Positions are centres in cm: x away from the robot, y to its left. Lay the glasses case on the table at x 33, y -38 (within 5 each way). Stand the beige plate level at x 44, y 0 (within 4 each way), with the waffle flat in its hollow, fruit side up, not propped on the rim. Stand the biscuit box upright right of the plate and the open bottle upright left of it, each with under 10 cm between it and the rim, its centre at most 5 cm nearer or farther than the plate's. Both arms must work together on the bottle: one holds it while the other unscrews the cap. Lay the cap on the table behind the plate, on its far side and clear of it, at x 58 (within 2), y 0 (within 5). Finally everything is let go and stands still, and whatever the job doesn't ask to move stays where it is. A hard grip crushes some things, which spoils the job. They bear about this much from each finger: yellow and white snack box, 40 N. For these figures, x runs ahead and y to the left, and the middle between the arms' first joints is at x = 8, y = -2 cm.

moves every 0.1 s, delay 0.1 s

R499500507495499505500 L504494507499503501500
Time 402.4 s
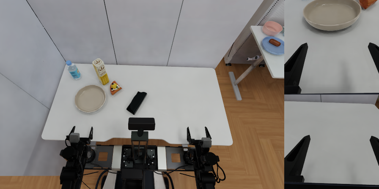C562 R578710306499503600600499501097 L415718308500520598600505499097

R498497515491498510500 L508488515497506502500
R495498523486497512500 L512487523493508503500
R492498526484497512500 L514490527491509504500
R490499530483498511500 L511492530490508504500
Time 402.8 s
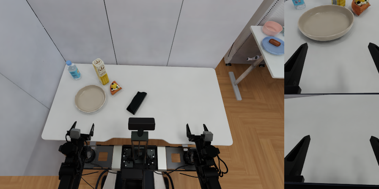C562 R576711313495520598599516502097 L419711314510521597599509488097

R488498532483499510500 L510494531490508503500
R482499532484499508500 L512495533490510502500
R476499532485497506500 L511496533491511502500
R474499531487498505500 L508497534491510502500
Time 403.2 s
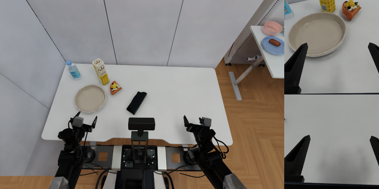C562 R571711324492540591596527496097 L424706326522528593596512474097

R476500530488500504500 L506498535492508502500
R473501527488500503500 L506498536493509501500
R473502526489501502500 L506498536493511500500
R470501525490500501500 L503499536493510500500
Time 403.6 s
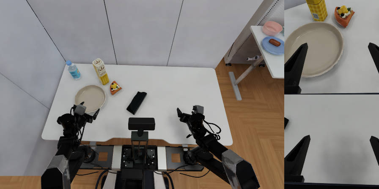C562 R562711335492554584594532488097 L427702338534534588591513460097

R469502524491500500500 L501499537494509500500
R468501522492501499500 L501500537494509499500
R468502521493501499500 L500501537494509498500
R466502519494500499500 L498501537495510498500
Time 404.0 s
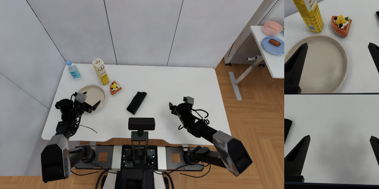C562 R551713343495564577594529482097 L428699351545537581584511447097

R466502518494501499500 L496502537496510498500
R465502516494501498500 L494502537496509497500
R464502515495501498500 L493502537496509497500
R463503513496500498500 L491502537497509496500
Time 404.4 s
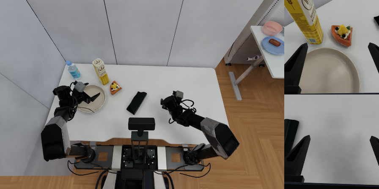C562 R539714349498570571594526477097 L428696363558537573576509436097

R463503512497500497500 L490502537497509496500
R463503510497501497500 L488504536497508496500
R461503509497501497500 L487503536498508495500
R461503508498500497500 L485503535499508494500
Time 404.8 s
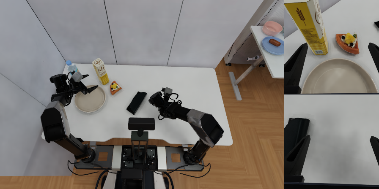C562 R526716352503573568594520473097 L425693376568534565567506426097

R461503507499500497500 L483503535499508494500
R461503505499500497500 L483504532499506494500
R461503503499500497500 L483505528499505495500
R461503502499500497500 L489507517499503497500
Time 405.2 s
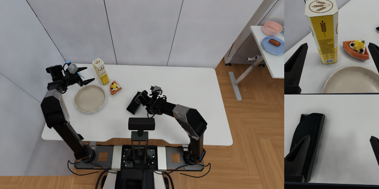C562 R512717354508574566595515472097 L419691387577528558559503420097

R462503501 L494507509
R474501501500499499500 L499506502
R479500500501500499500 L500503500
R480499499501500498500
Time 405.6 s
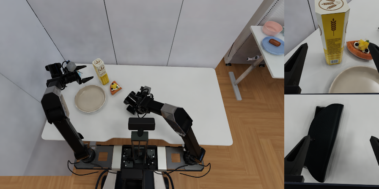C562 R502719354511575566595512471097 L418693389577528557559502419097

R477500499
R482502499
R487500500501500499500
R489498500
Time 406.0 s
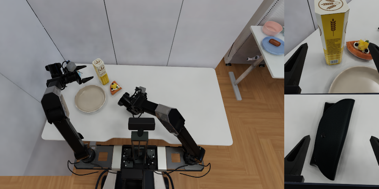C562 R496719354512574566595510472097 L418693389577527557559502419097

R489499499
R490500499
R491499499
R491499499501500500500
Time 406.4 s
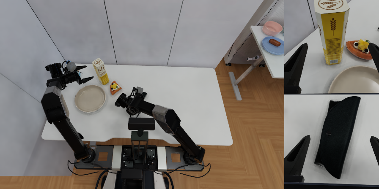C562 R493720353512574566595509472097 L418693389577528557559502419097

R492499500
R494499500
R497499500
R499498500
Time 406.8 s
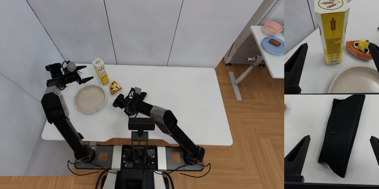C562 R491720353513574567596509472097 L418693389577528557559502419097

R499498500
R499497500
R499497500
R499498500
hold
L505504506500497500500
L510509512500493500500
R500509502498501498500 L517510513500494501500
R500519504497502497500 L521507512501496501500
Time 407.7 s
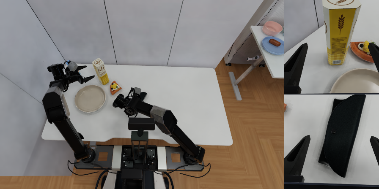C562 R490719353513573567595509471097 L420697393573528563566499425097

R501526506497501496500 L520503513
R502528507496501496500 L520503513501499500500
R504526509496501497500 L519503514
R504525510497501497500 L519505514
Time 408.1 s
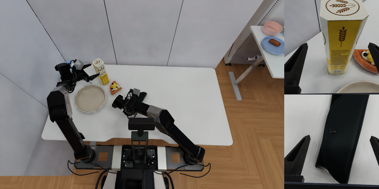C562 R490728355517575563595504470097 L426698398570528566568500427097

R504523509497500497500 L518505513
R504521507497500497500 L516503512
R503514505498500498500 L511502508
R502507503499500498460 L506501504501501500460
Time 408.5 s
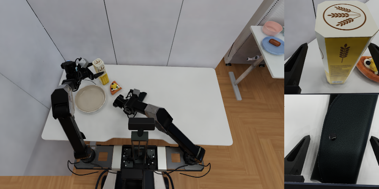C562 R491735357520576561595500470097 L431699402571528565568500426097

R502502501499500499460 L503500502501500500460
R501501501499500500460 L502499501501500500466
R501501501500500500460 L502500500500501501486
R502501501500500500460 L502500500500501501494
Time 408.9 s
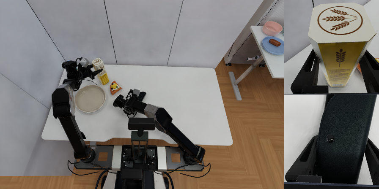C562 R491736358520576561595500470070 L431699403571527565568501426055

R502501501499500499460 L502500500
R502501501
hold
R500496500 L501494500500500500507
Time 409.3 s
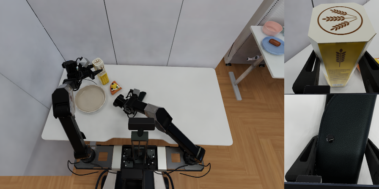C562 R491736358520577561595499470070 L431699403571527565568501426053

R500491500 L501489500
R500486500 L500483500
R499483501 L500479500
R498488501 L499482500
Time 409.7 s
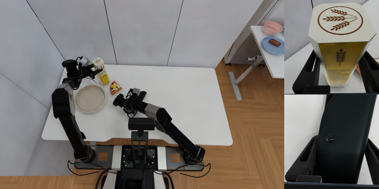C562 R492732358521577561595498470070 L432697403571529564568498426053

R498494500 L499487500503500500500
L499492499
L499493499
L499493499
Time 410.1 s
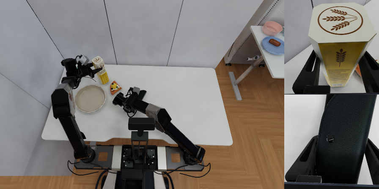C562 R491731358520577561595499470070 L432695403571529565568499426053

L499492499
L499494500
L499495500
L500497500
hold
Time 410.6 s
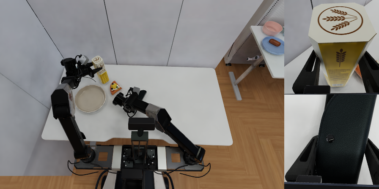C562 R492731358520577561595499470070 L432694403571528565567500426053

hold
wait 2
R510500498500498500490 L506493498
R520500495500496500490 L512485496
R530496492500495500490 L521475494501499501500
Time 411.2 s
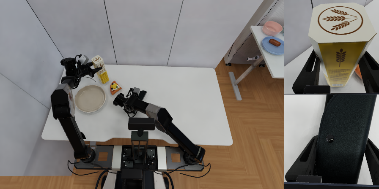C562 R494732357519577561596498473070 L433692402570528565568499427053

R534494493501495501490 L528470492
R525496495501497501490 L523476492
R527498493500496500490 L523479491
R529498493500494501490 L526481491500499500500
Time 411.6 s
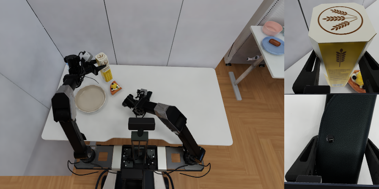C562 R504731355514577563598499480070 L441683400569528566569500428053

R538497491500494501490 L532480489
R538494492501495501490 L535480487501500500500
R538495491501494500490 L534483487
R537496491500494501490 L535487486
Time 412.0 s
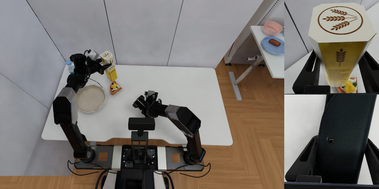C562 R517730351508577563599498490070 L453677397568528568571500429053

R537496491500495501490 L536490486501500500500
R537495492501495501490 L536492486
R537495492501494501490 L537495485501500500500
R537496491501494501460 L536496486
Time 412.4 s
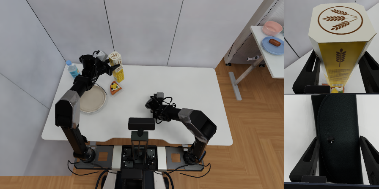C562 R530729348501577563600498500043 L465674392567528569572500431053

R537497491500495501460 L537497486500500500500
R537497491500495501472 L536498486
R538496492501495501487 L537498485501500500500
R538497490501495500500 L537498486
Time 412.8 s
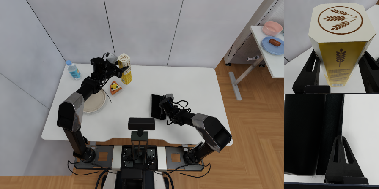C562 R543727345494577563599500510003 L478674388565528570573500432053

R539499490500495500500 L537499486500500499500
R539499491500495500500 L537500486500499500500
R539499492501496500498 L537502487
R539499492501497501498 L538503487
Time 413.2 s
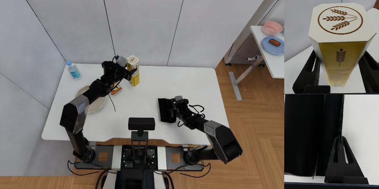C562 R556727341488578561598499521003 L491672383564527572575500434053

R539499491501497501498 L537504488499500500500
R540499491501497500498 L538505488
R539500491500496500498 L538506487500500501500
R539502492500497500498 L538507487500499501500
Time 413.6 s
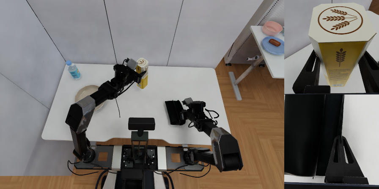C562 R569727337480577560595500531003 L504672378563527573576500435053

R539505492500498500498 L538509487
R539509491500498500498 L539509487
R533514492499499501498 L538512488499500501500
R527519492497500500498 L537514488
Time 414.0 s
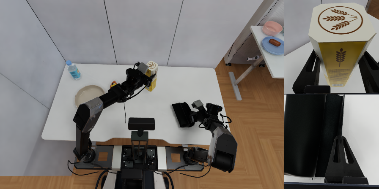C562 R581727336473574562592500540003 L517673374562526574577500436053

R520525492495502498498 L537517487499499501500
R515531492494504498497 L536520487
R511529491492504497500 L535523487
R507526488490503498494 L534525488499500501500
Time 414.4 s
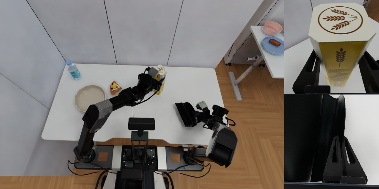C562 R584728337472570566591498541007 L529677369561526575578499437053

R506525488489503498494 L531527489
R505525488489503498494 L531529489500499501500
R505525487489503498494 L527531490
R505525487489503498494 L523529491
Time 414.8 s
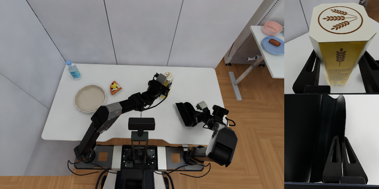C562 R584729337472570566591498541007 L539685366559526576579499439053

R505525487489503498494 L517525493
R505525487489503498494 L511521496
R505524487489503498494 L508519497
R505525487489503498494 L506518497
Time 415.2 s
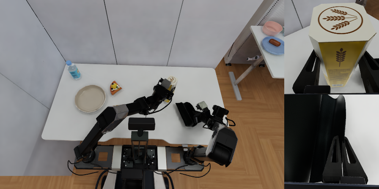C562 R585729337472570566591498541007 L544692364560526576579499438053

R505525487489503498494 L505514498
R505525487489503498494 L503512498
R505524487489503498494 L502511499
R505525487489503498494 L501512499
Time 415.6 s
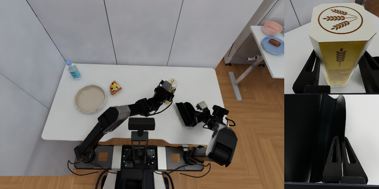C562 R585729337472570566591498541007 L545695364560527576579500438053

R505525487489503499494 L501512499
R505524487489503499494 L501512499
R505525487489503498494 L501509499
R505525487488503498494 L501506499
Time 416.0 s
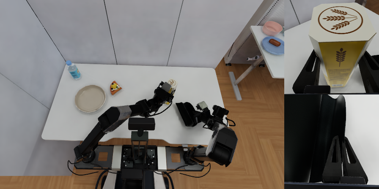C562 R585729337472569566591498541007 L545698364559527576579500438053

R505525487488503498493 L501504500
R505524487489503498493 L501502500
R505524487489503498493 L501503499
R505525487488503498493 L501503499
R505524487489503498494 L501502500
R505524487489503498493 L501502500
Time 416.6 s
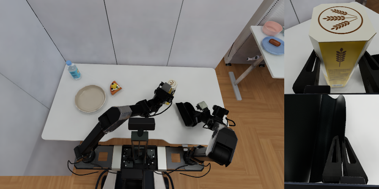C562 R585729337472569566591498541007 L545699364559527576579500439053

R505525487488503498493
R505524487489503498493
R505524487489503498493
R505525487489503498493 L500501499500499500540
R505524487489503498493 L500500499500499500540
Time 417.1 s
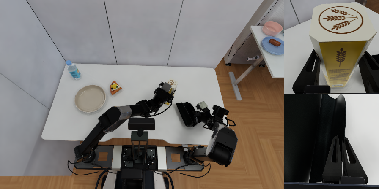C562 R585729337472569566591498541007 L545698364559526576579499439065

R505524487488503498493 L500501500499500501531
R505524487488503498493 L499501501499500501512
R505525487489503498493 L499501501
R505525487489504498493
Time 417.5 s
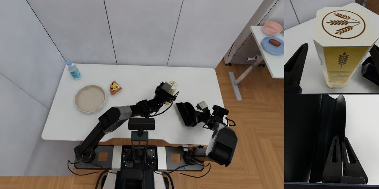C562 R585729337472569566591498541007 L545698363559526576579499439096

R505524487489503498493
R505524487488503498493
R504517488490503499493 L494495494
R504509490491503499493 L489489486
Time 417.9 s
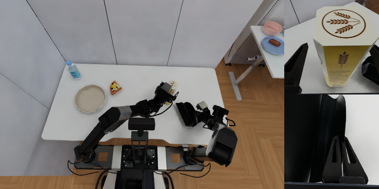C562 R585729337472570566591498541007 L545699363559527576579500439096

R503502491492503500493 L484480479
R503495493495502500493 L482471474
R503489496498502499495 L476472479500500499500
R504484500502501498500 L472476485498500500500
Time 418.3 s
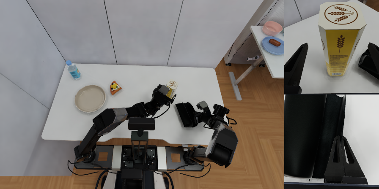C562 R585728335473574561592501539003 L538693355558529576579500439096

R506481502506500494500 L467485498496499502500
R509481502508500489500 L466491506495499503500
R511486500508500485498 L463497513494498504500
R512490500509499483498 L464501514493498504500
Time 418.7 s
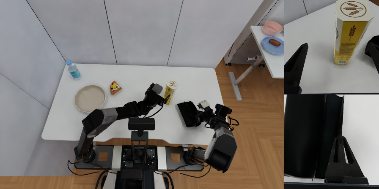C562 R588721335482572567591487539003 L527692355557537574579499439096

R512492499509500482498 L465503513494498504500
R511493498508500483498 L465503513494498504500
R511492498508499483498 L465505513494498505500
R511492499508500483498 L465505513494498505500
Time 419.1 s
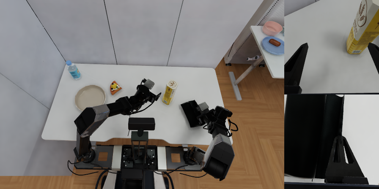C562 R593719335498567574584461537003 L515695360553548570580499441096

R510493499507500485498 L465506513494498504500
R508494499507499486498 L465507512494498504500
R505496499504500492498 L465507512494498505500
R502498499502500497498 L466507512494498505500
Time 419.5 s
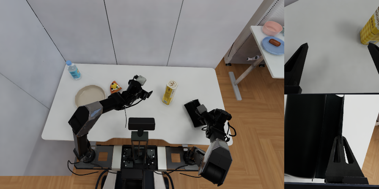C562 R597717335509561579576445534003 L502699364548557566581498442096

L466507513494498505500
L466507513494498505500
L466507513494498504500
L466508513494498504500
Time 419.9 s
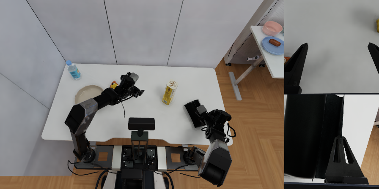C562 R597717335509560579576444534003 L490703368543566561582498443096

L466508513494498505500
L466508513494498505500
L467509513494499505500
L467511512494498505500
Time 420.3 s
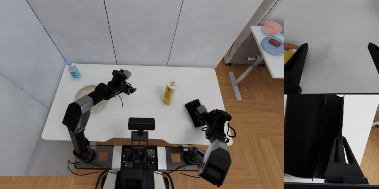C562 R597717335510560580576444533003 L478705372538574556583499444096

L467514513493498505500
L468514512493498505500
L468515513493498505500
L470516512493499505500
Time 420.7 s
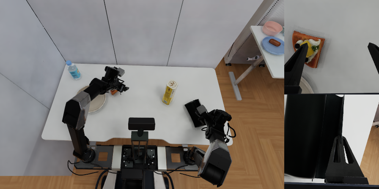C562 R597717335510560580576444533003 L466710376532581550584500446096

L480512509496499503500
L483511507496498502500
L484510506496499503500
L482510506496499503500
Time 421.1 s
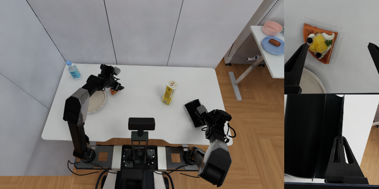C562 R597717335510560580576444533003 L459714378528584545585500447096

L486509506497500502500
L489508504
L491507504498500502500
L492506503
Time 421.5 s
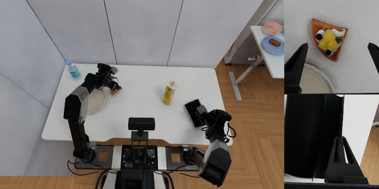C562 R597717335510560580576444533003 L454716380527586543585500447096

L493506503
L492506503498499501500
L492506503
L495505502
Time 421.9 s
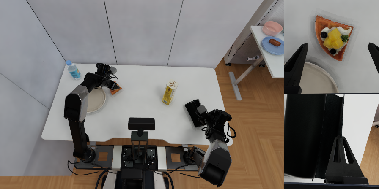C562 R597717335510560580576444533003 L452718381525587542586500448096

L497503501
hold
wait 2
R500507500 L500510501499502501500
R500513500 L500519502499504501500
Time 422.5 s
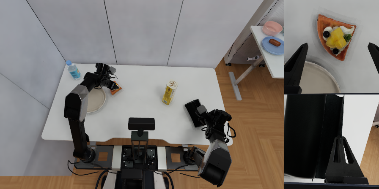C562 R597717335510559580575443533003 L451719381525588541585500447096

R499519499 L501525503499503501500
R499520499 L501527503499502501500
R499520499 L502525503
R499520499 L502524503
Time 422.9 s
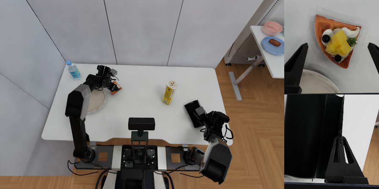C562 R597723335510558581575442532003 L452727383526588540583501445096

R497516498495500508514 L503522503
R494513496492500515512 L503521503
R494508495490501518521 L502514501499501500460
R495502497491502518513 L501507500499500500460
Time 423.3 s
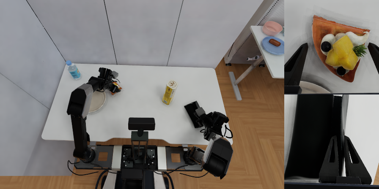C562 R595726334500564577582456536018 L452734384526588539583501444084

R493501496491501518523 L501501500500500500470
R491500496491501518517 L501500500500500500486
R489499495491501518528 L501500500500500500486
R487498494492501517519 L501500500500500500486
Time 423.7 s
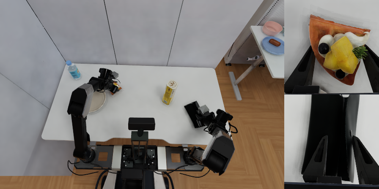C562 R591726332484570569590482539049 L452735384526588539583500444068

R484497493493501515530
R482497492493501513521
R479498491496500507530 L500493500
R477500491498499503519 L500487500
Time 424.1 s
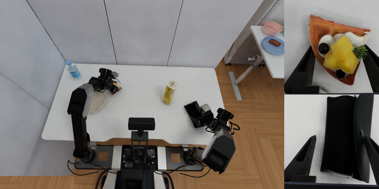C562 R585724330473571565593500538086 L452734384526588539583500444068

R479502491499498500511 L501480501
R483504493 L501477502
R485506494 L501482502
R486508495 L501489501
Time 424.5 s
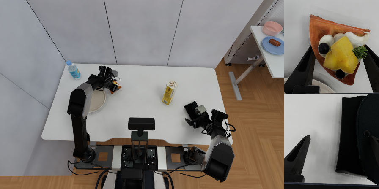C562 R578725328473572564592500539096 L452729384526589539583500444068

R488509495 L500495500
R490509495 L500497500
R493508496 L500497500
R494507496 L500497500
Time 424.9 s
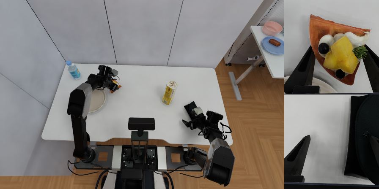C562 R575728326472572564592500540096 L452728384526589539583500444068

R496505497 L500497500
R497504497 L500498500
R498497498
R499491498
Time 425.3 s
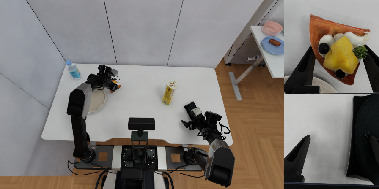C562 R574728326472572564592500540096 L452728384526588539583500444068

R501483497
R504478497
R507479496
R509483495
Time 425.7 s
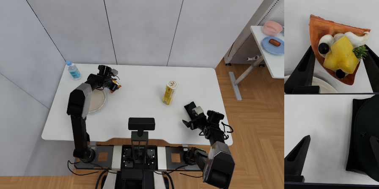C562 R575721325472572563591500541096 L452728384526588539583500444068

R508487495
R507490496
R504494498
R503496498
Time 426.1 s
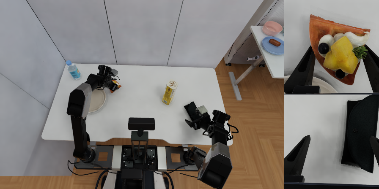C562 R578717324472572564592500540096 L452728384526588539583500444068

R503495497
R504494496
R504494497
R504495497
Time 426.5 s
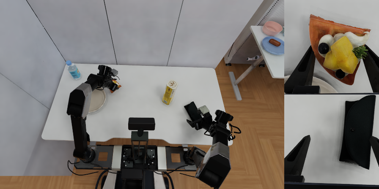C562 R579714323472572564592500540096 L452728384526588539583500444068

R502497498
hold
hold
hold
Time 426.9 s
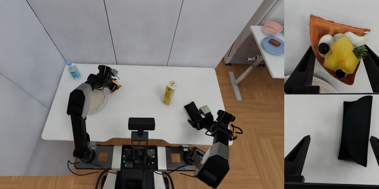C562 R579713323473572564592499540096 L452728384526588539583500444068

hold
hold
hold
hold
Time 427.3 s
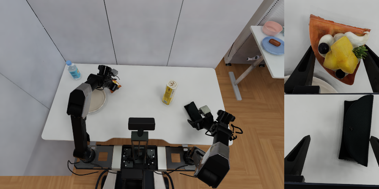C562 R579713322472572564592500540096 L452728384526588539583500444068

hold
L494492497500498500490
L488483494500495500490
L480477490501492500490
L473474489502490500490
L469479486502488500490
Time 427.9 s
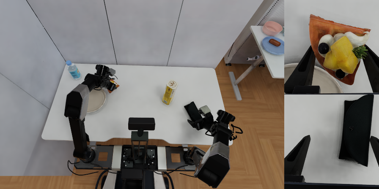C562 R579713322472572564592500540096 L447722380522589541588500452068

L467483484501487500490
L466488482501488500490
L466489483501487500490
L466492482501487500490
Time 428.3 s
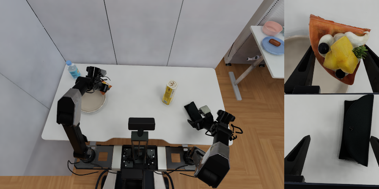C562 R579713322472572564592500540096 L434718374515589543595500467068

L466492483502487500490
L467498483501487500490
L468503483501488500490
L471511484501490501490
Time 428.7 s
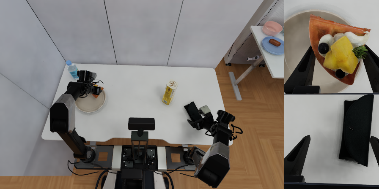C562 R579713322472572564592500540096 L423718367508588546599500483068

L474516486501491501490
L485511491500494500490
L492512495500497500490
L495514499501498500490
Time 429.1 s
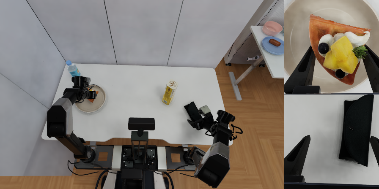C562 R579713322472572564592500540096 L416722364504588547600500491068

L496512498
L497512498
L498513500
L499515499
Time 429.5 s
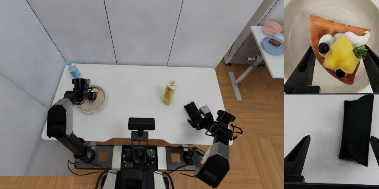C562 R579713322472572564592500540096 L416726363504588548600500492068

L499511500
L499510500
L499509500
L499511500
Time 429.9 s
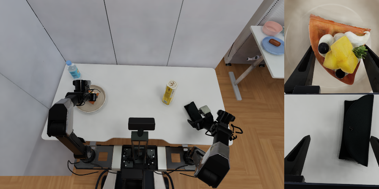C562 R579713322472572564592500540096 L416730363503588548600500492068

L499511500
L499511500
L499508500
L499505500
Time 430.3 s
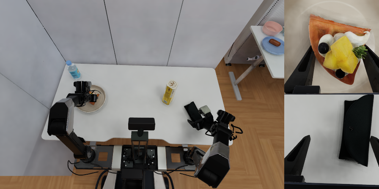C562 R579713322472572564592500540096 L416732363503588548600500492068

L499503500
L499502500
hold
L499502500
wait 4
L500500500500500500527
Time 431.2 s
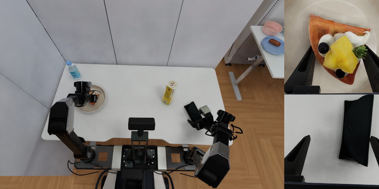C562 R579713322472572564592500540096 L416733363503588548600500493068

L500500500500500500527
L500500500500500500519
hold
hold
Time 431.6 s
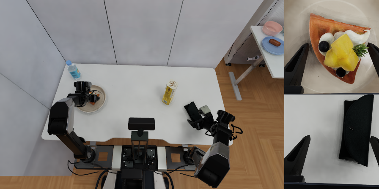C562 R579713322472572564592500540096 L416733363503588548600500493093

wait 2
L500490498
L500481495
L498470495
L496462495502500499500
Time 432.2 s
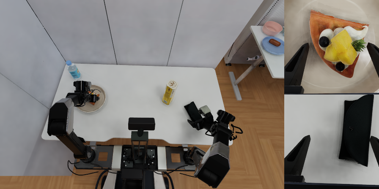C562 R579713322472572564592500540096 L415729361503589545600500493093

L487464498501501496500
L479469501500502493500
L470481504499501491460
L467491504498500490460
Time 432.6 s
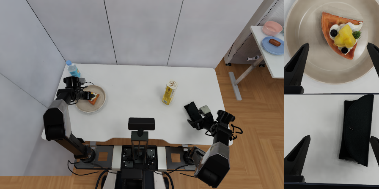C562 R579713322472572564592500540096 L409717361512588546599492489080

L465502503497500490460
L467507503497500490478
L478507502497499494490
L481507502497499495500
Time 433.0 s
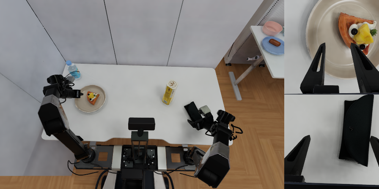C562 R579713322472572564592500540096 L397718361523588543597480490039

L484504502498502494500
L481504502498501494500
L485505502498500495500
L488504502498500496500
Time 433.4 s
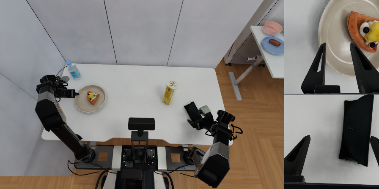C562 R579713322472572564592500540096 L392719362530587540595473488039

L491502501499501497500
L492501501499501497500
L492501501499500497500
L492501502499500497500
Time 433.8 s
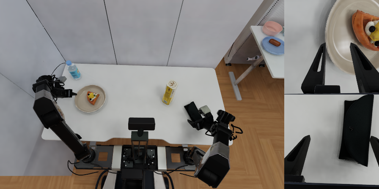C562 R579713322472572564592500540096 L389720362533586539594469488039

L493501501
L496501501
hold
hold
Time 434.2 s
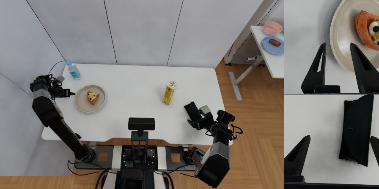C562 R579713322472572564592500540096 L387720362534586538594467489039

hold
hold
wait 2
L499509500
L498520501
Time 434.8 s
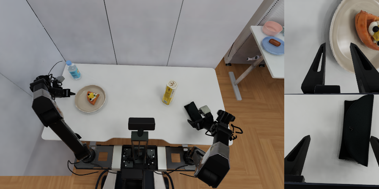C562 R579713322472572564592500540096 L387720362535585539594468488039

L501526502499500499500
L504527503
L506524505
L509521506
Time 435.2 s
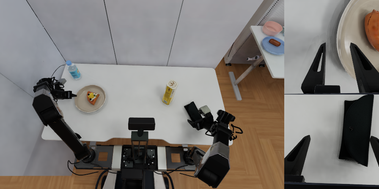C562 R579713322472572564592500540096 L387730364535585539594467488039

L507512504
L504505501500501499461
L501501501500500500461
L501501500500500500475
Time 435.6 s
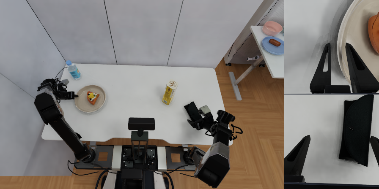C562 R579713322472572564592500540096 L389732365536585539593466487006

L500502500500500500495
L501501500500500500496
hold
L501494499
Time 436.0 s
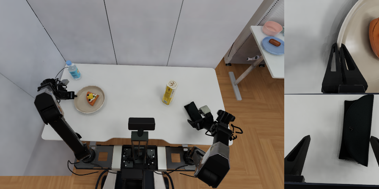C562 R579713322472572564592500540096 L388732365535585539594467487005

L501487499
L501480500
L500475503
L500481503
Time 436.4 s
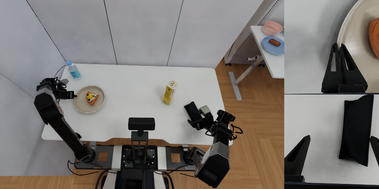C562 R579713322472572564592500540096 L389729364536586536593466489005

L499488503
L500494502
L500495501
L500495501
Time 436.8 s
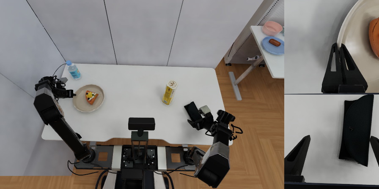C562 R579713322472572564592500540096 L388727364536586537593466488005

L500495501
L500495502
L500496502
hold
hold
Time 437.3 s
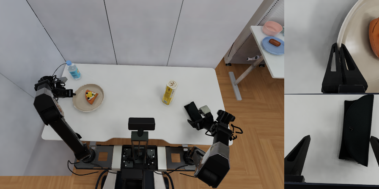C562 R579713322472572564592500540096 L388726365535585538594467488005

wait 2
L510500499
L520500499
L532499498
L536497498
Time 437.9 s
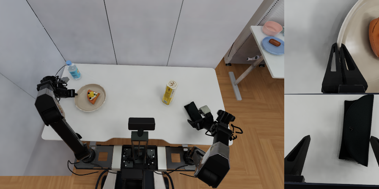C562 R579713322472572564592500540096 L394726365536585538593466489005

L538496498
L538495498
L538495498
L538495498
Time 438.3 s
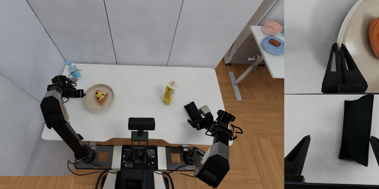C562 R579713322472572564592500540096 L408725364536585538593466489005

L537495499
L537495499
L537495499
L538495499
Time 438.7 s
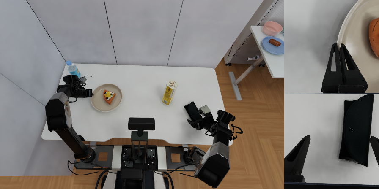C562 R579713322472572564592500540096 L422724364535586538593466489005

L538495499
L538495499
L538496499
L538496500
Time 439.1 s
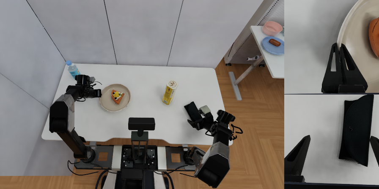C562 R579713322472572564592500540096 L436723363535586538593466489005

L538497500
L538497500
L538498500
L539500501
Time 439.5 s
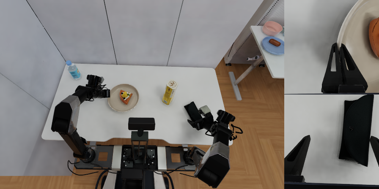C562 R579713322472572564592500540096 L450721362535585538593466489005

L539504501
L539506501
L535510500
L530511501
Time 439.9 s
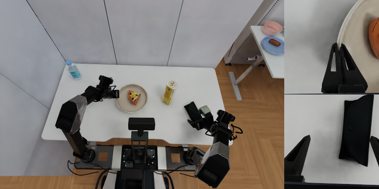C562 R579713322472572564592500540096 L463723362536585538593466488005

L521510501
L513512502
L509513502
L506513502
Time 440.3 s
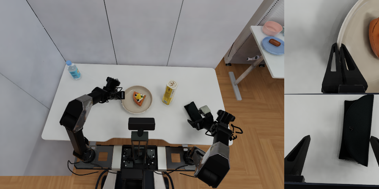C562 R579713322472572564592500540096 L469727362536585538593466488005

L504509501
L503508502
L502508503
L502509502
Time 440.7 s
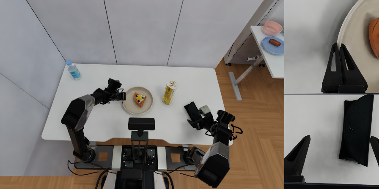C562 R579713322472572564592500540096 L470730362536585538593466487005

L501509502
L501509502
L501506502
L501503502
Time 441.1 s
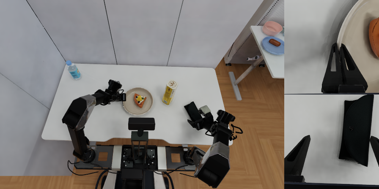C562 R579713322472572564592500540096 L470732362536585538593466488005

L501501503
L501501503
L501501502
hold
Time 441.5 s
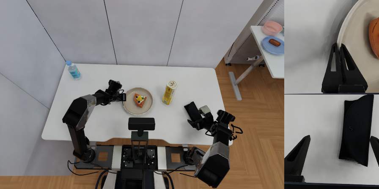C562 R579713322472572564592500540096 L470732362536585538593466488005

hold
hold
L500500500500500500538
L500500500500500500538
L499501499499500500528
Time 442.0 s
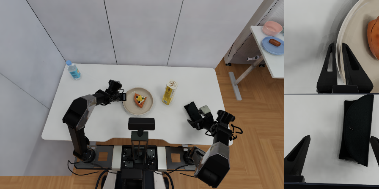C562 R579713322472572564592500540096 L470732363536584539593466488034

L499501498499500500508
hold
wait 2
R495496498497506504500 L495492496
R491493497494512507500 L492482492
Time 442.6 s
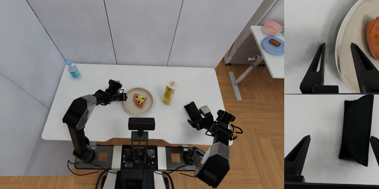C562 R579714322473573563594504535096 L470732362536585538593466488041

R486489497494512507460 L485472493503498501500
R484488496494512507460 L480466498506497502500
R483488496494512508462 L474471507509494504500
R483487496494512508481 L472476514512491505500
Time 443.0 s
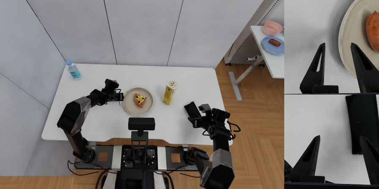C562 R575710321478577560598518512053 L463723360531585543595470490041

R483488496493512508493 L470483516513490506540
R483488496493511508500 L469487516512490507540
R482488496494511509500 L468491516511489507540
R483488496493512509500 L468492516512488507522
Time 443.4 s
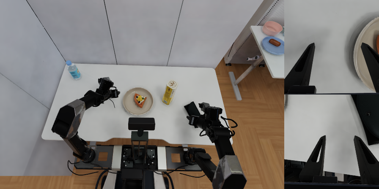C562 R569706319481580556595530488046 L452718367516578560598480501086

R483489496493512509500 L468494516511488507510
R483489497492512508500 L468495515511489507500
R483489496492512508500 L467497516511488507500
R483489497492512509500 L467498515510487508500
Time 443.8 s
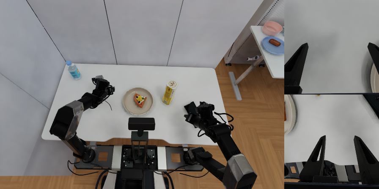C562 R564702318482584551585539465046 L439716373497569573598488515096

R484490496492512509500 L467499516509487508500
R485490496492513508500 L468499516509487507500
R484490496492513508500 L467502516508486507500
R484489497492512508500 L468503516508486508500
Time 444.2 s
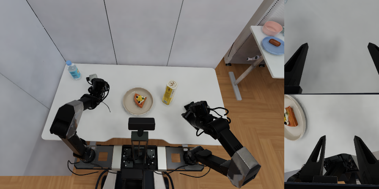C562 R558698316481587545570544443046 L427714379477557579595494532096

R484489497492513509500 L468504516508486508500
R485489497493514509500 L468505515507486508500
R485490496493513508500 L467505515506486507500
R485490496492513508500 L467505516506486507500
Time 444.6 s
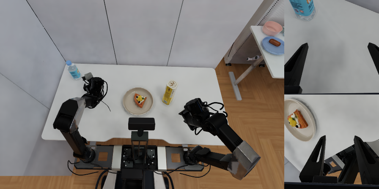C562 R553694314479589540550545426046 L415713385456544579587498549096

R485490497492513509500 L467504516506485507500
R485489497492514509500 L467504517507484507500
R485489496492514509500 L468503517506484507500
R484490496492512508500 L470504516505485506500
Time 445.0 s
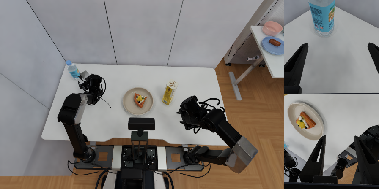C562 R548690313476591535526540412046 L402712391437531571574499567096

R489494497495507505500 L480505511503491504500
R490494498496508505500 L483505510502492503500
R490493497494510507500 L482502508503491503500
R491493497495508506500 L485501508503493503500
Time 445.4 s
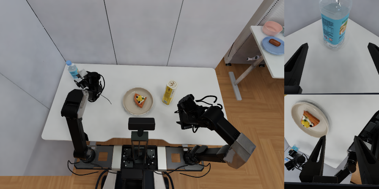C562 R544687312472591531510535407046 L395712395426524563565498576096

R491494498495508505500 L492503504500497502500
R490494497495508505500 L497503502
R490494498496507505500 L498501501
R493496498497505503500 L498501500
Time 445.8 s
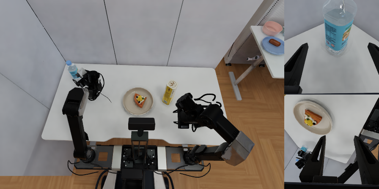C562 R540685311469591529496529404046 L393712396425522562563498577096

R494496498497505503500 L498502500
R494496498496505504500 L498502500
R493496498496506504500 L498501500
R494496498497506504500
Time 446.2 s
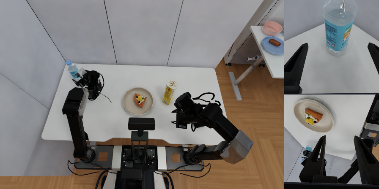C562 R538683311467590527487524404046 L393712396424522562563499578096

R496497498498503502500
R498499499
hold
hold
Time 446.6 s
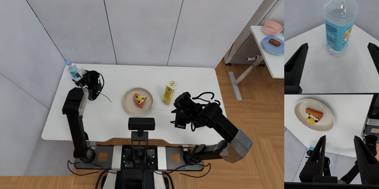C562 R537683310466590527484522404046 L393712396424522562563499578096

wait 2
L497502500500506500500
L493504501500513500500
L488506499501515500500
L486503498502515499500
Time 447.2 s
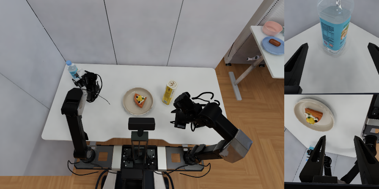C562 R537683310466590527484522404046 L391715397435522572574500567096

L487503498501516499500
L486503497501516500500
L485503500501516500500
L484505503500515500500
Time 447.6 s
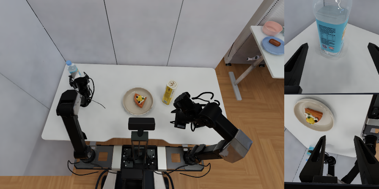C562 R537683310466590527484522404046 L388717398455522587589499546096

L483505509500510500500
L484506514500506500500
L489507519500503500500
L490507521
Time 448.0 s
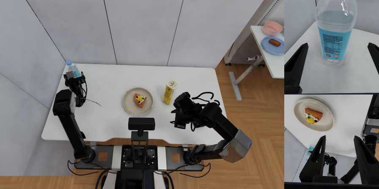C562 R537683310466590527484522404046 L382717402465521591593499536096

L493507520
L493506519
L496505511499500500460
L499503504499500500460
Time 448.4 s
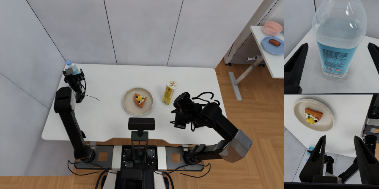C562 R537683310466590527484522404046 L379718409465521591593499536083

L501501501500501500460
L501500501500501500460
L501501500500501500460
L501501500500500500460
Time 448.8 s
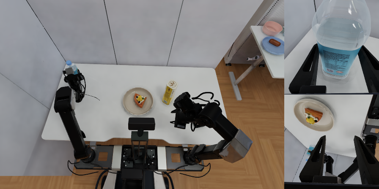C562 R537683310466590527484522404046 L379719409465522591593500536059

L501501500500500500460
L501493501
L500486500
L500479500
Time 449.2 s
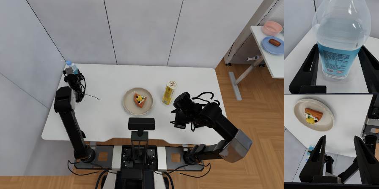C562 R537683310466590527484522404046 L379719409465523591593500536059

L500473500
L500475500503500500490
L500476501505500501490
L500477502506500501490
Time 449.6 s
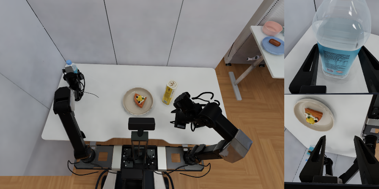C562 R537683310466590527484522404046 L380718408466528590593501536059

L500478502506500501490
L500478502507500501490
L500478502507500501490
L500482502505500501490
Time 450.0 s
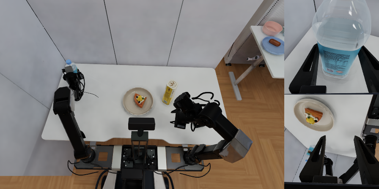C562 R537683310466590527484522404046 L380715409465525590593500536059

L500490501
L500496500
hold
hold
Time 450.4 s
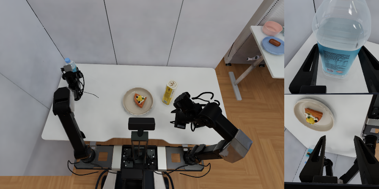C562 R537683310466590527484522404046 L380713409465523591593500536059

hold
R492501502 L508500495500503501490
R484502504 L517500489500505501490
R476504505499499499500 L525499483500507502490
R472504506498499499500 L531496481500509502490
R473504506 L532494480501510502490
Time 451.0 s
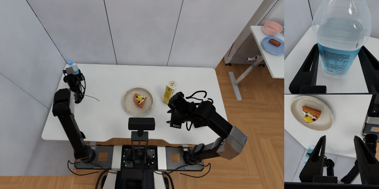C562 R530684311467591524484520403046 L387714404472523593596502528059

R477504506499499498500 L531493480501509502490
R487501503 L531494480501509503490
R495500502 L532495480500510503490
L532494480500509502490
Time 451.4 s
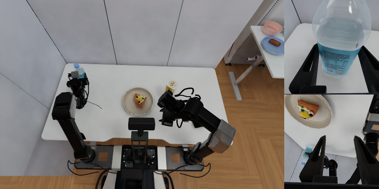C562 R523685313468592523485519403046 L399712396484522596599505516059

L531493480500509502490
L531492480501510502490
L531493480501509502490
L531493480500509502490
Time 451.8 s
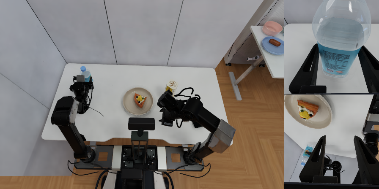C562 R523685313468592523485519403046 L410710389494522597600507504059

L532493480500510502490
L531493479500510502490
L531493479500509502490
L531493479500509503490
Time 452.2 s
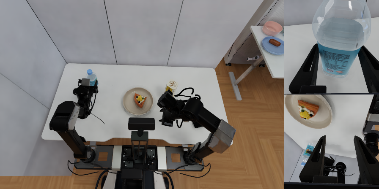C562 R523685313468592523485519403046 L421708382506523597599510492059

L532493480500510503490
L531494480500509502490
L531494479500509502490
L531494479500510502490
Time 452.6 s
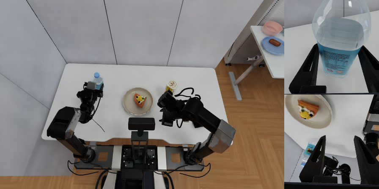C562 R523685313468592523485519403046 L433706374516523596597513480059

L531493479500510502490
L531493479500509502490
L531494479500509502490
L532494479500510502490
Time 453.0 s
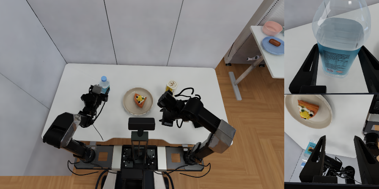C562 R523685313468592523485519403046 L444704367527524593594515469059

L531495479500510502490
L531495479500510502490
L531495480500510503490
L532495480500510503490
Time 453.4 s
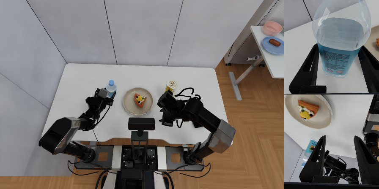C562 R523685313468592523485519403046 L456702359538525589589518457059

L532494480500510502490
L532495479500510502490
L532496479500510502490
L532497479500510502490
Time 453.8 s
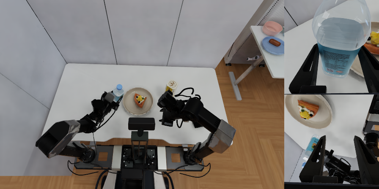C562 R523685313468592523485519403046 L467700352548526584582520447059

L532498479500510502490
L532499479500510503490
L532499479500510503490
L532501479499510503490
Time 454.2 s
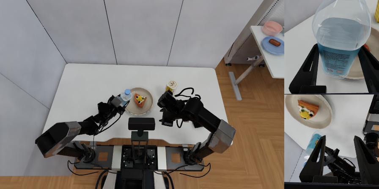C562 R523685313468592523485519403046 L478699344557527578575522437059

L533504479499510503490
L533506480499509504490
L533507479499510504490
L533509479499510504490
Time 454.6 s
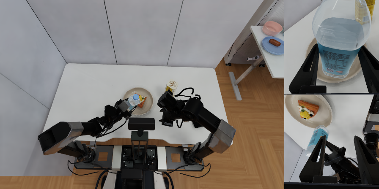C562 R523685313468592523485519403046 L490699337565529570566524429059

L532510479499510504490
L532513479499509504490
L531514479499509504490
L531516479500509504490
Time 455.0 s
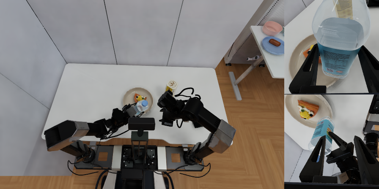C562 R523685313468592523485519403046 L501701329572531562556525421059

L530517481500509503490
L521514487499506503490
L516515490499505503490
L515514490500504503490
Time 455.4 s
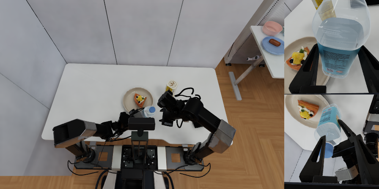C562 R523685313468592523485519403046 L509704324577533555549526417059

L515515490500504502490
L513515490500504502490
L508511495500502502490
L506511495499502503490
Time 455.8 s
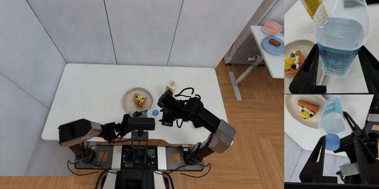C562 R523685313468592523485519403046 L513707321578533553546527415059

L506510496499502502490
L507510495
L507510495500502502490
L506511495500503502490
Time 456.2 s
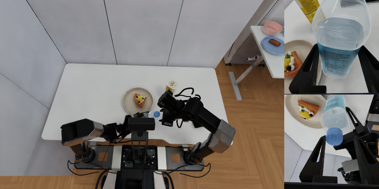C562 R523685313468592523485519403046 L515709319579534551544527414059

L506511496
L504509497
L502507497
L501505498
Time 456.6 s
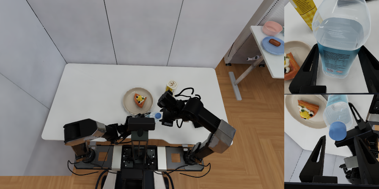C562 R523685313468592523485519403046 L516711319580534550542527413059

L501504499
L501504499
L501504499
L501504499
L501503500
hold
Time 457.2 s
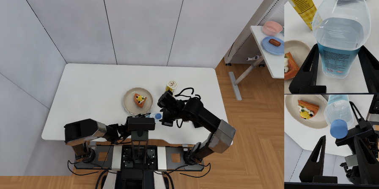C562 R523685313468592523485519403046 L516712318580535549542527413059

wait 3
R499504501499500499500
R497507502498500497500
R496510503497501496500
R497509503497500496500
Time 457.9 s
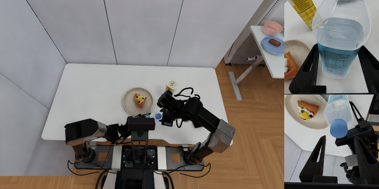C562 R523686313470593522485518403046 L516712318580535549542527413059

R497509503497500496500
R497510503498500497500
R497509503498500498500
R498510502498500498500
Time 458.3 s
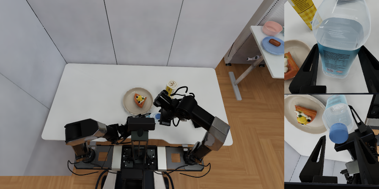C562 R523689314474595519486516402046 L516712318580535549542527413059

R497510503499501498500
R497509503
R498505502499500499460
R499503501499500499460
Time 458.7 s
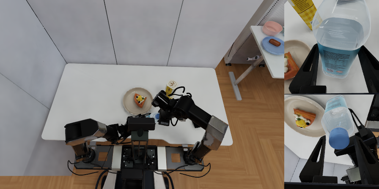C562 R522691314475595519486515402033 L516712318580535549542527413059

R499502501499500500467
R498502501499500500470
R499502500499500500470
R499502500499500499470
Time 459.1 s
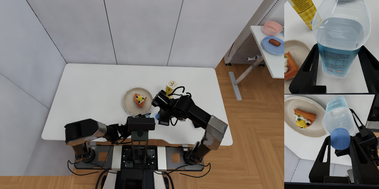C562 R522692315476595518486515402030 L516712318580535549541527413059

R499501500505480496490
R499501500510460492490
R500501499512453491490
R500500499512453491490
R500500499512453491490
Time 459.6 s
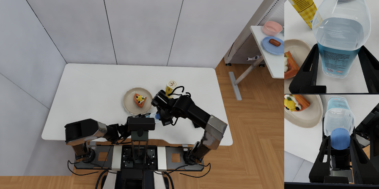C562 R522692315476595518549528417030 L516712318579536549542527413059

R500499499512453491490 L500498500
R500500499512453491490 L500498500
R500500499512453491490 L500498500
R500500499512453491490 L500498500
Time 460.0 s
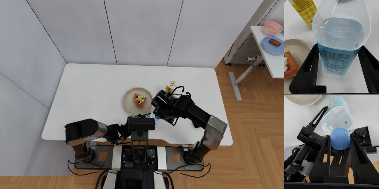C562 R522692315476595518593528475030 L516713318579536549542528413059

R500500499512453491490 L501496500
R500500500512453491490 L501495500
R500501500512453490490 L502495500
R500501500512454490490 L502495500
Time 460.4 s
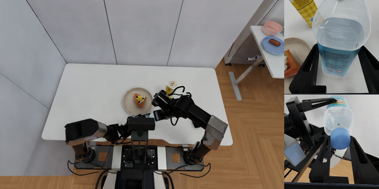C562 R522691315475595519588514545030 L516713319579537550542528413059

R500502500512454490490 L501496500
R500502500512453490490 L501497500
R500503500512453490490 L501497499
R499503500512453490490 L501497499
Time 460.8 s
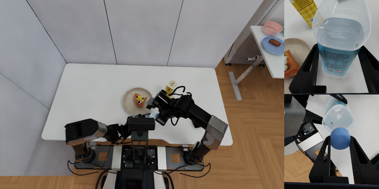C562 R522691314475595519538492592030 L516713319579536550542528413059

R500503500512453489490 L501497499
R501499499506474493490 L501497499
R501495499501494497490
R501495499 L498503500
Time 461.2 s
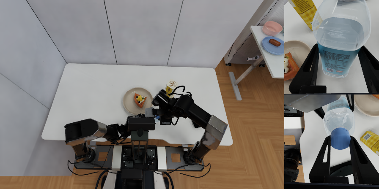C562 R522690314475595519498480598030 L517711319580534550542527414059

R502495498 L498506500
R503493498501500500490 L498507500
R503494498 L498508500
R504492498502500502490 L497508500
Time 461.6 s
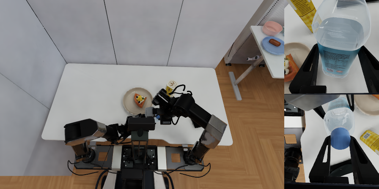C562 R522689314475595518497480598030 L517710318580533549542527413059

R504490498 L498507500
R504491498 L498506500
R502494499 L499504500
R502497500 L500503500
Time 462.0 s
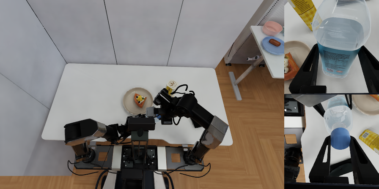C562 R522686314474595519498480598030 L516711318580534549542527413059

R502498500 L500502501
R502498499
R502499499
hold
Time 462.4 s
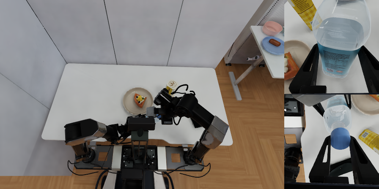C562 R523686314474594520498479598030 L516712318580535549542527413059

hold
hold
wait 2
L491495500
L482491500
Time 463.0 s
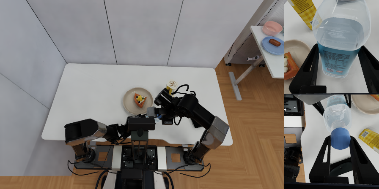C562 R523686313474594520498479598030 L516712318580536549541527413059

R497504510501504502490 L472484501499500498490
R494508519501507503490 L468478502499499496490
R492512527500510504490 L465476502500499496490
R492514530499512504490 L466473501500499495490
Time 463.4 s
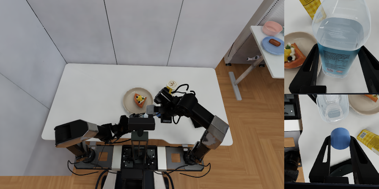C562 R522688319472593523506477597030 L505709318580537548541526412059

R491516532499512504490 L464476502500499495490
R491515533500512504490 L463479502499499496490
R491515533500512504490 L463481504499499495490
R491515533500512505490 L463481505499499495490
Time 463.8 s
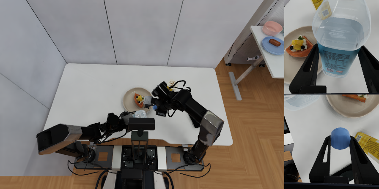C562 R518693331470591529523478595030 L493703318581535547541522412059

R491515532499512505490 L462484508500498495490
R492514532499512505490 L462488510499498494490
R491514533500511505490 L463491514498497494490
R491514533500511505490 L463494517498497495490
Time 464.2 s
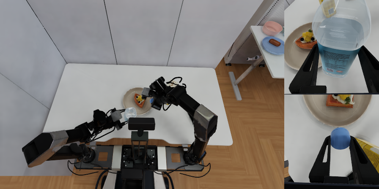C562 R514697343469589534539480590030 L480699321583532545542516411059

R491515533499511505490 L464496520498497495490
R491515533499511505490 L465498522498496495490
R490514534500512505490 L467500524498496496490
R491513533500511505490 L469501525498497496490
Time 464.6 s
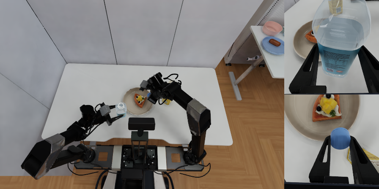C562 R511702355468587538554484583030 L468698327585527545543510411059

R491514533501511505490 L472505529497497497490
R491514534501511506490 L474509532496496497490
R491515533500511506490 L478514533496497497490
R492515533500511505490 L480517533496498498490
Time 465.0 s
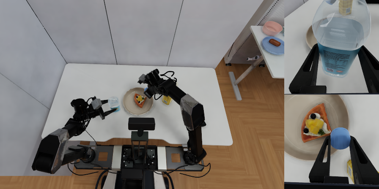C562 R507707367468584544567488573030 L459699337586523546546507411059

R492516533500511505490 L483520533495499499490
R491517533501510506490 L484521532495499498490
R492518533501510506490 L485521532495499498490
R493519532500510505490 L485523531495499498490
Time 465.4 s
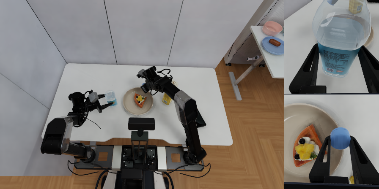C562 R503712378468581549577493563030 L453704349586523546547504412059

R492520531500510505490 L487523529496500499490
R492521531501510505490 L488524526496500499490
R493523528501509505490 L492525517496500499490
R494525525500507504490 L495526510497500499490
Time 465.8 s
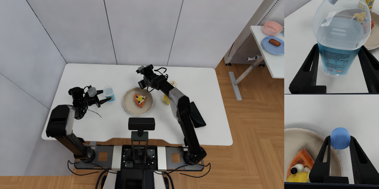C562 R500719389469578554585498552030 L448711359585523547547502412059

R496525518499505502490 L498526502497501499490
R497524513499503501490 L499525499497500499490
R499515507 L500518498497500499490
R500513505 L500510498497500499490
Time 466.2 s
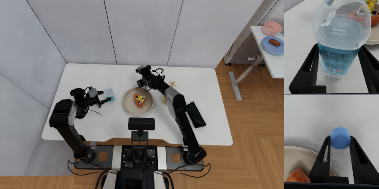C562 R499727394470578554588500548030 L448718360586522547548502412059

R500514504 L500505498
R500514503499501499490 L500502498
R500512502 L500502497
R500511502 L500502497
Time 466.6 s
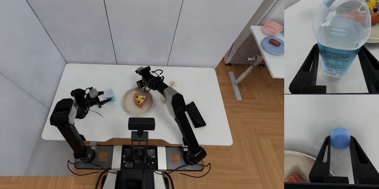C562 R498731395470578555588500548030 L448719360586522547548502412059

R500509502 L500502498
R500509502
R500510502499500500490
R500511502
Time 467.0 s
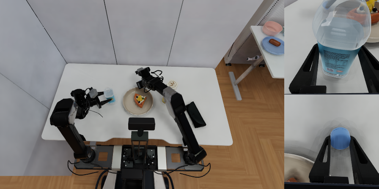C562 R498733395471579554588500548030 L448719360586523546547500412059

R500508502
R501505501
R501504501
R501504501
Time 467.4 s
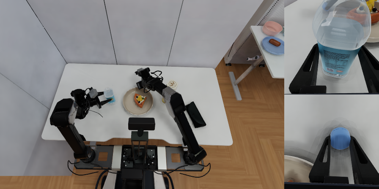C562 R498734395471579554588500548030 L448719360586522546547500412059

R501504501
R501505501
R501504501
R501504501
R501504501
R501504501
R501503501499501499520 L500500500500500500539
R500503501499500499520 L500500500500500500539
R500503500499500500518 L500501500500500500533
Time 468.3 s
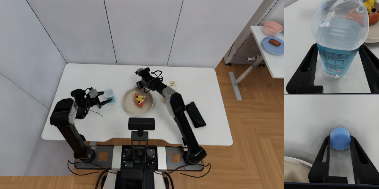C562 R498736396471579554588500547047 L448718360586522546547501412084

R500497498 L500502500499500500513
R499493499
R499494500
R499495500
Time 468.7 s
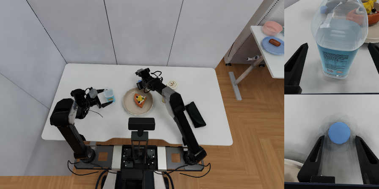C562 R498736396471579554588500547050 L448718360586522546547501412096

R499498499
R500489498 L493495496
R501479497501500501500 L486489492
R501468496503500502540 L478481490
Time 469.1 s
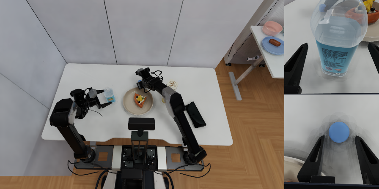C562 R499733395471580553588500547050 L446718358587523545546498411096

R503462494504500502540 L475477489
R507463487503500501534 L475475488
R511467481501500501515 L476474487
R510476482500500500505 L484476486500499501500
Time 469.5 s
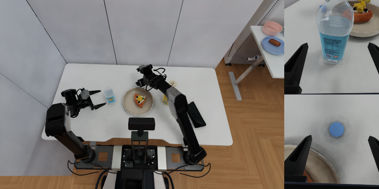C562 R502720392469577556588501547096 L437711353587523544546499411096

R507485487 L490479487
R504492491 L495482488
R503496492 L496486490500499501500
R501497495 L498491494
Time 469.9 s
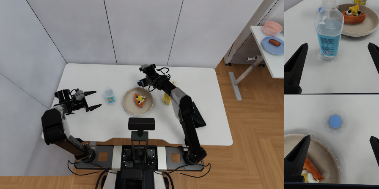C562 R504715388469577556588501547096 L434705348586524545547498411096

R500497497 L499492495
L499493495
L499493495
L499493495500500500500
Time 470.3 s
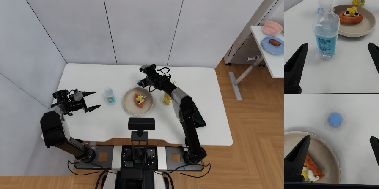C562 R504715388469577556588501547096 L434703346586525545547498412096

L499493494
L499494496
L499496498
L500498499
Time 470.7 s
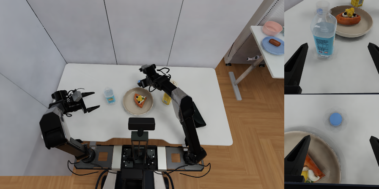C562 R504715387469577556588501547096 L433701345586525545547498412096

hold
hold
hold
hold
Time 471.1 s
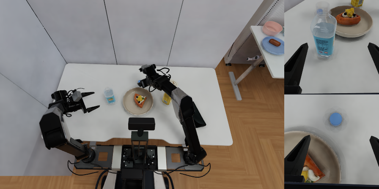C562 R504715387470577556588501547096 L433701344586525545547498412096

hold
hold
hold
hold
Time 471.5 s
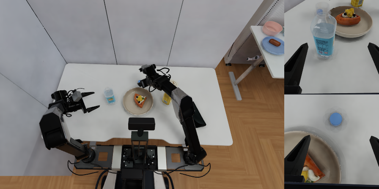C562 R504715387470577556588501547096 L433701344586525545547498412096

hold
hold
hold
hold
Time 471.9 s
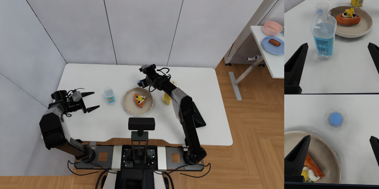C562 R504715387470577556588501547096 L433701344586525545547498412096

hold
hold
hold
hold
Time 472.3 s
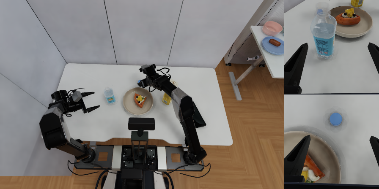C562 R504715387470577556588501547096 L433701344586525545547498412096

done
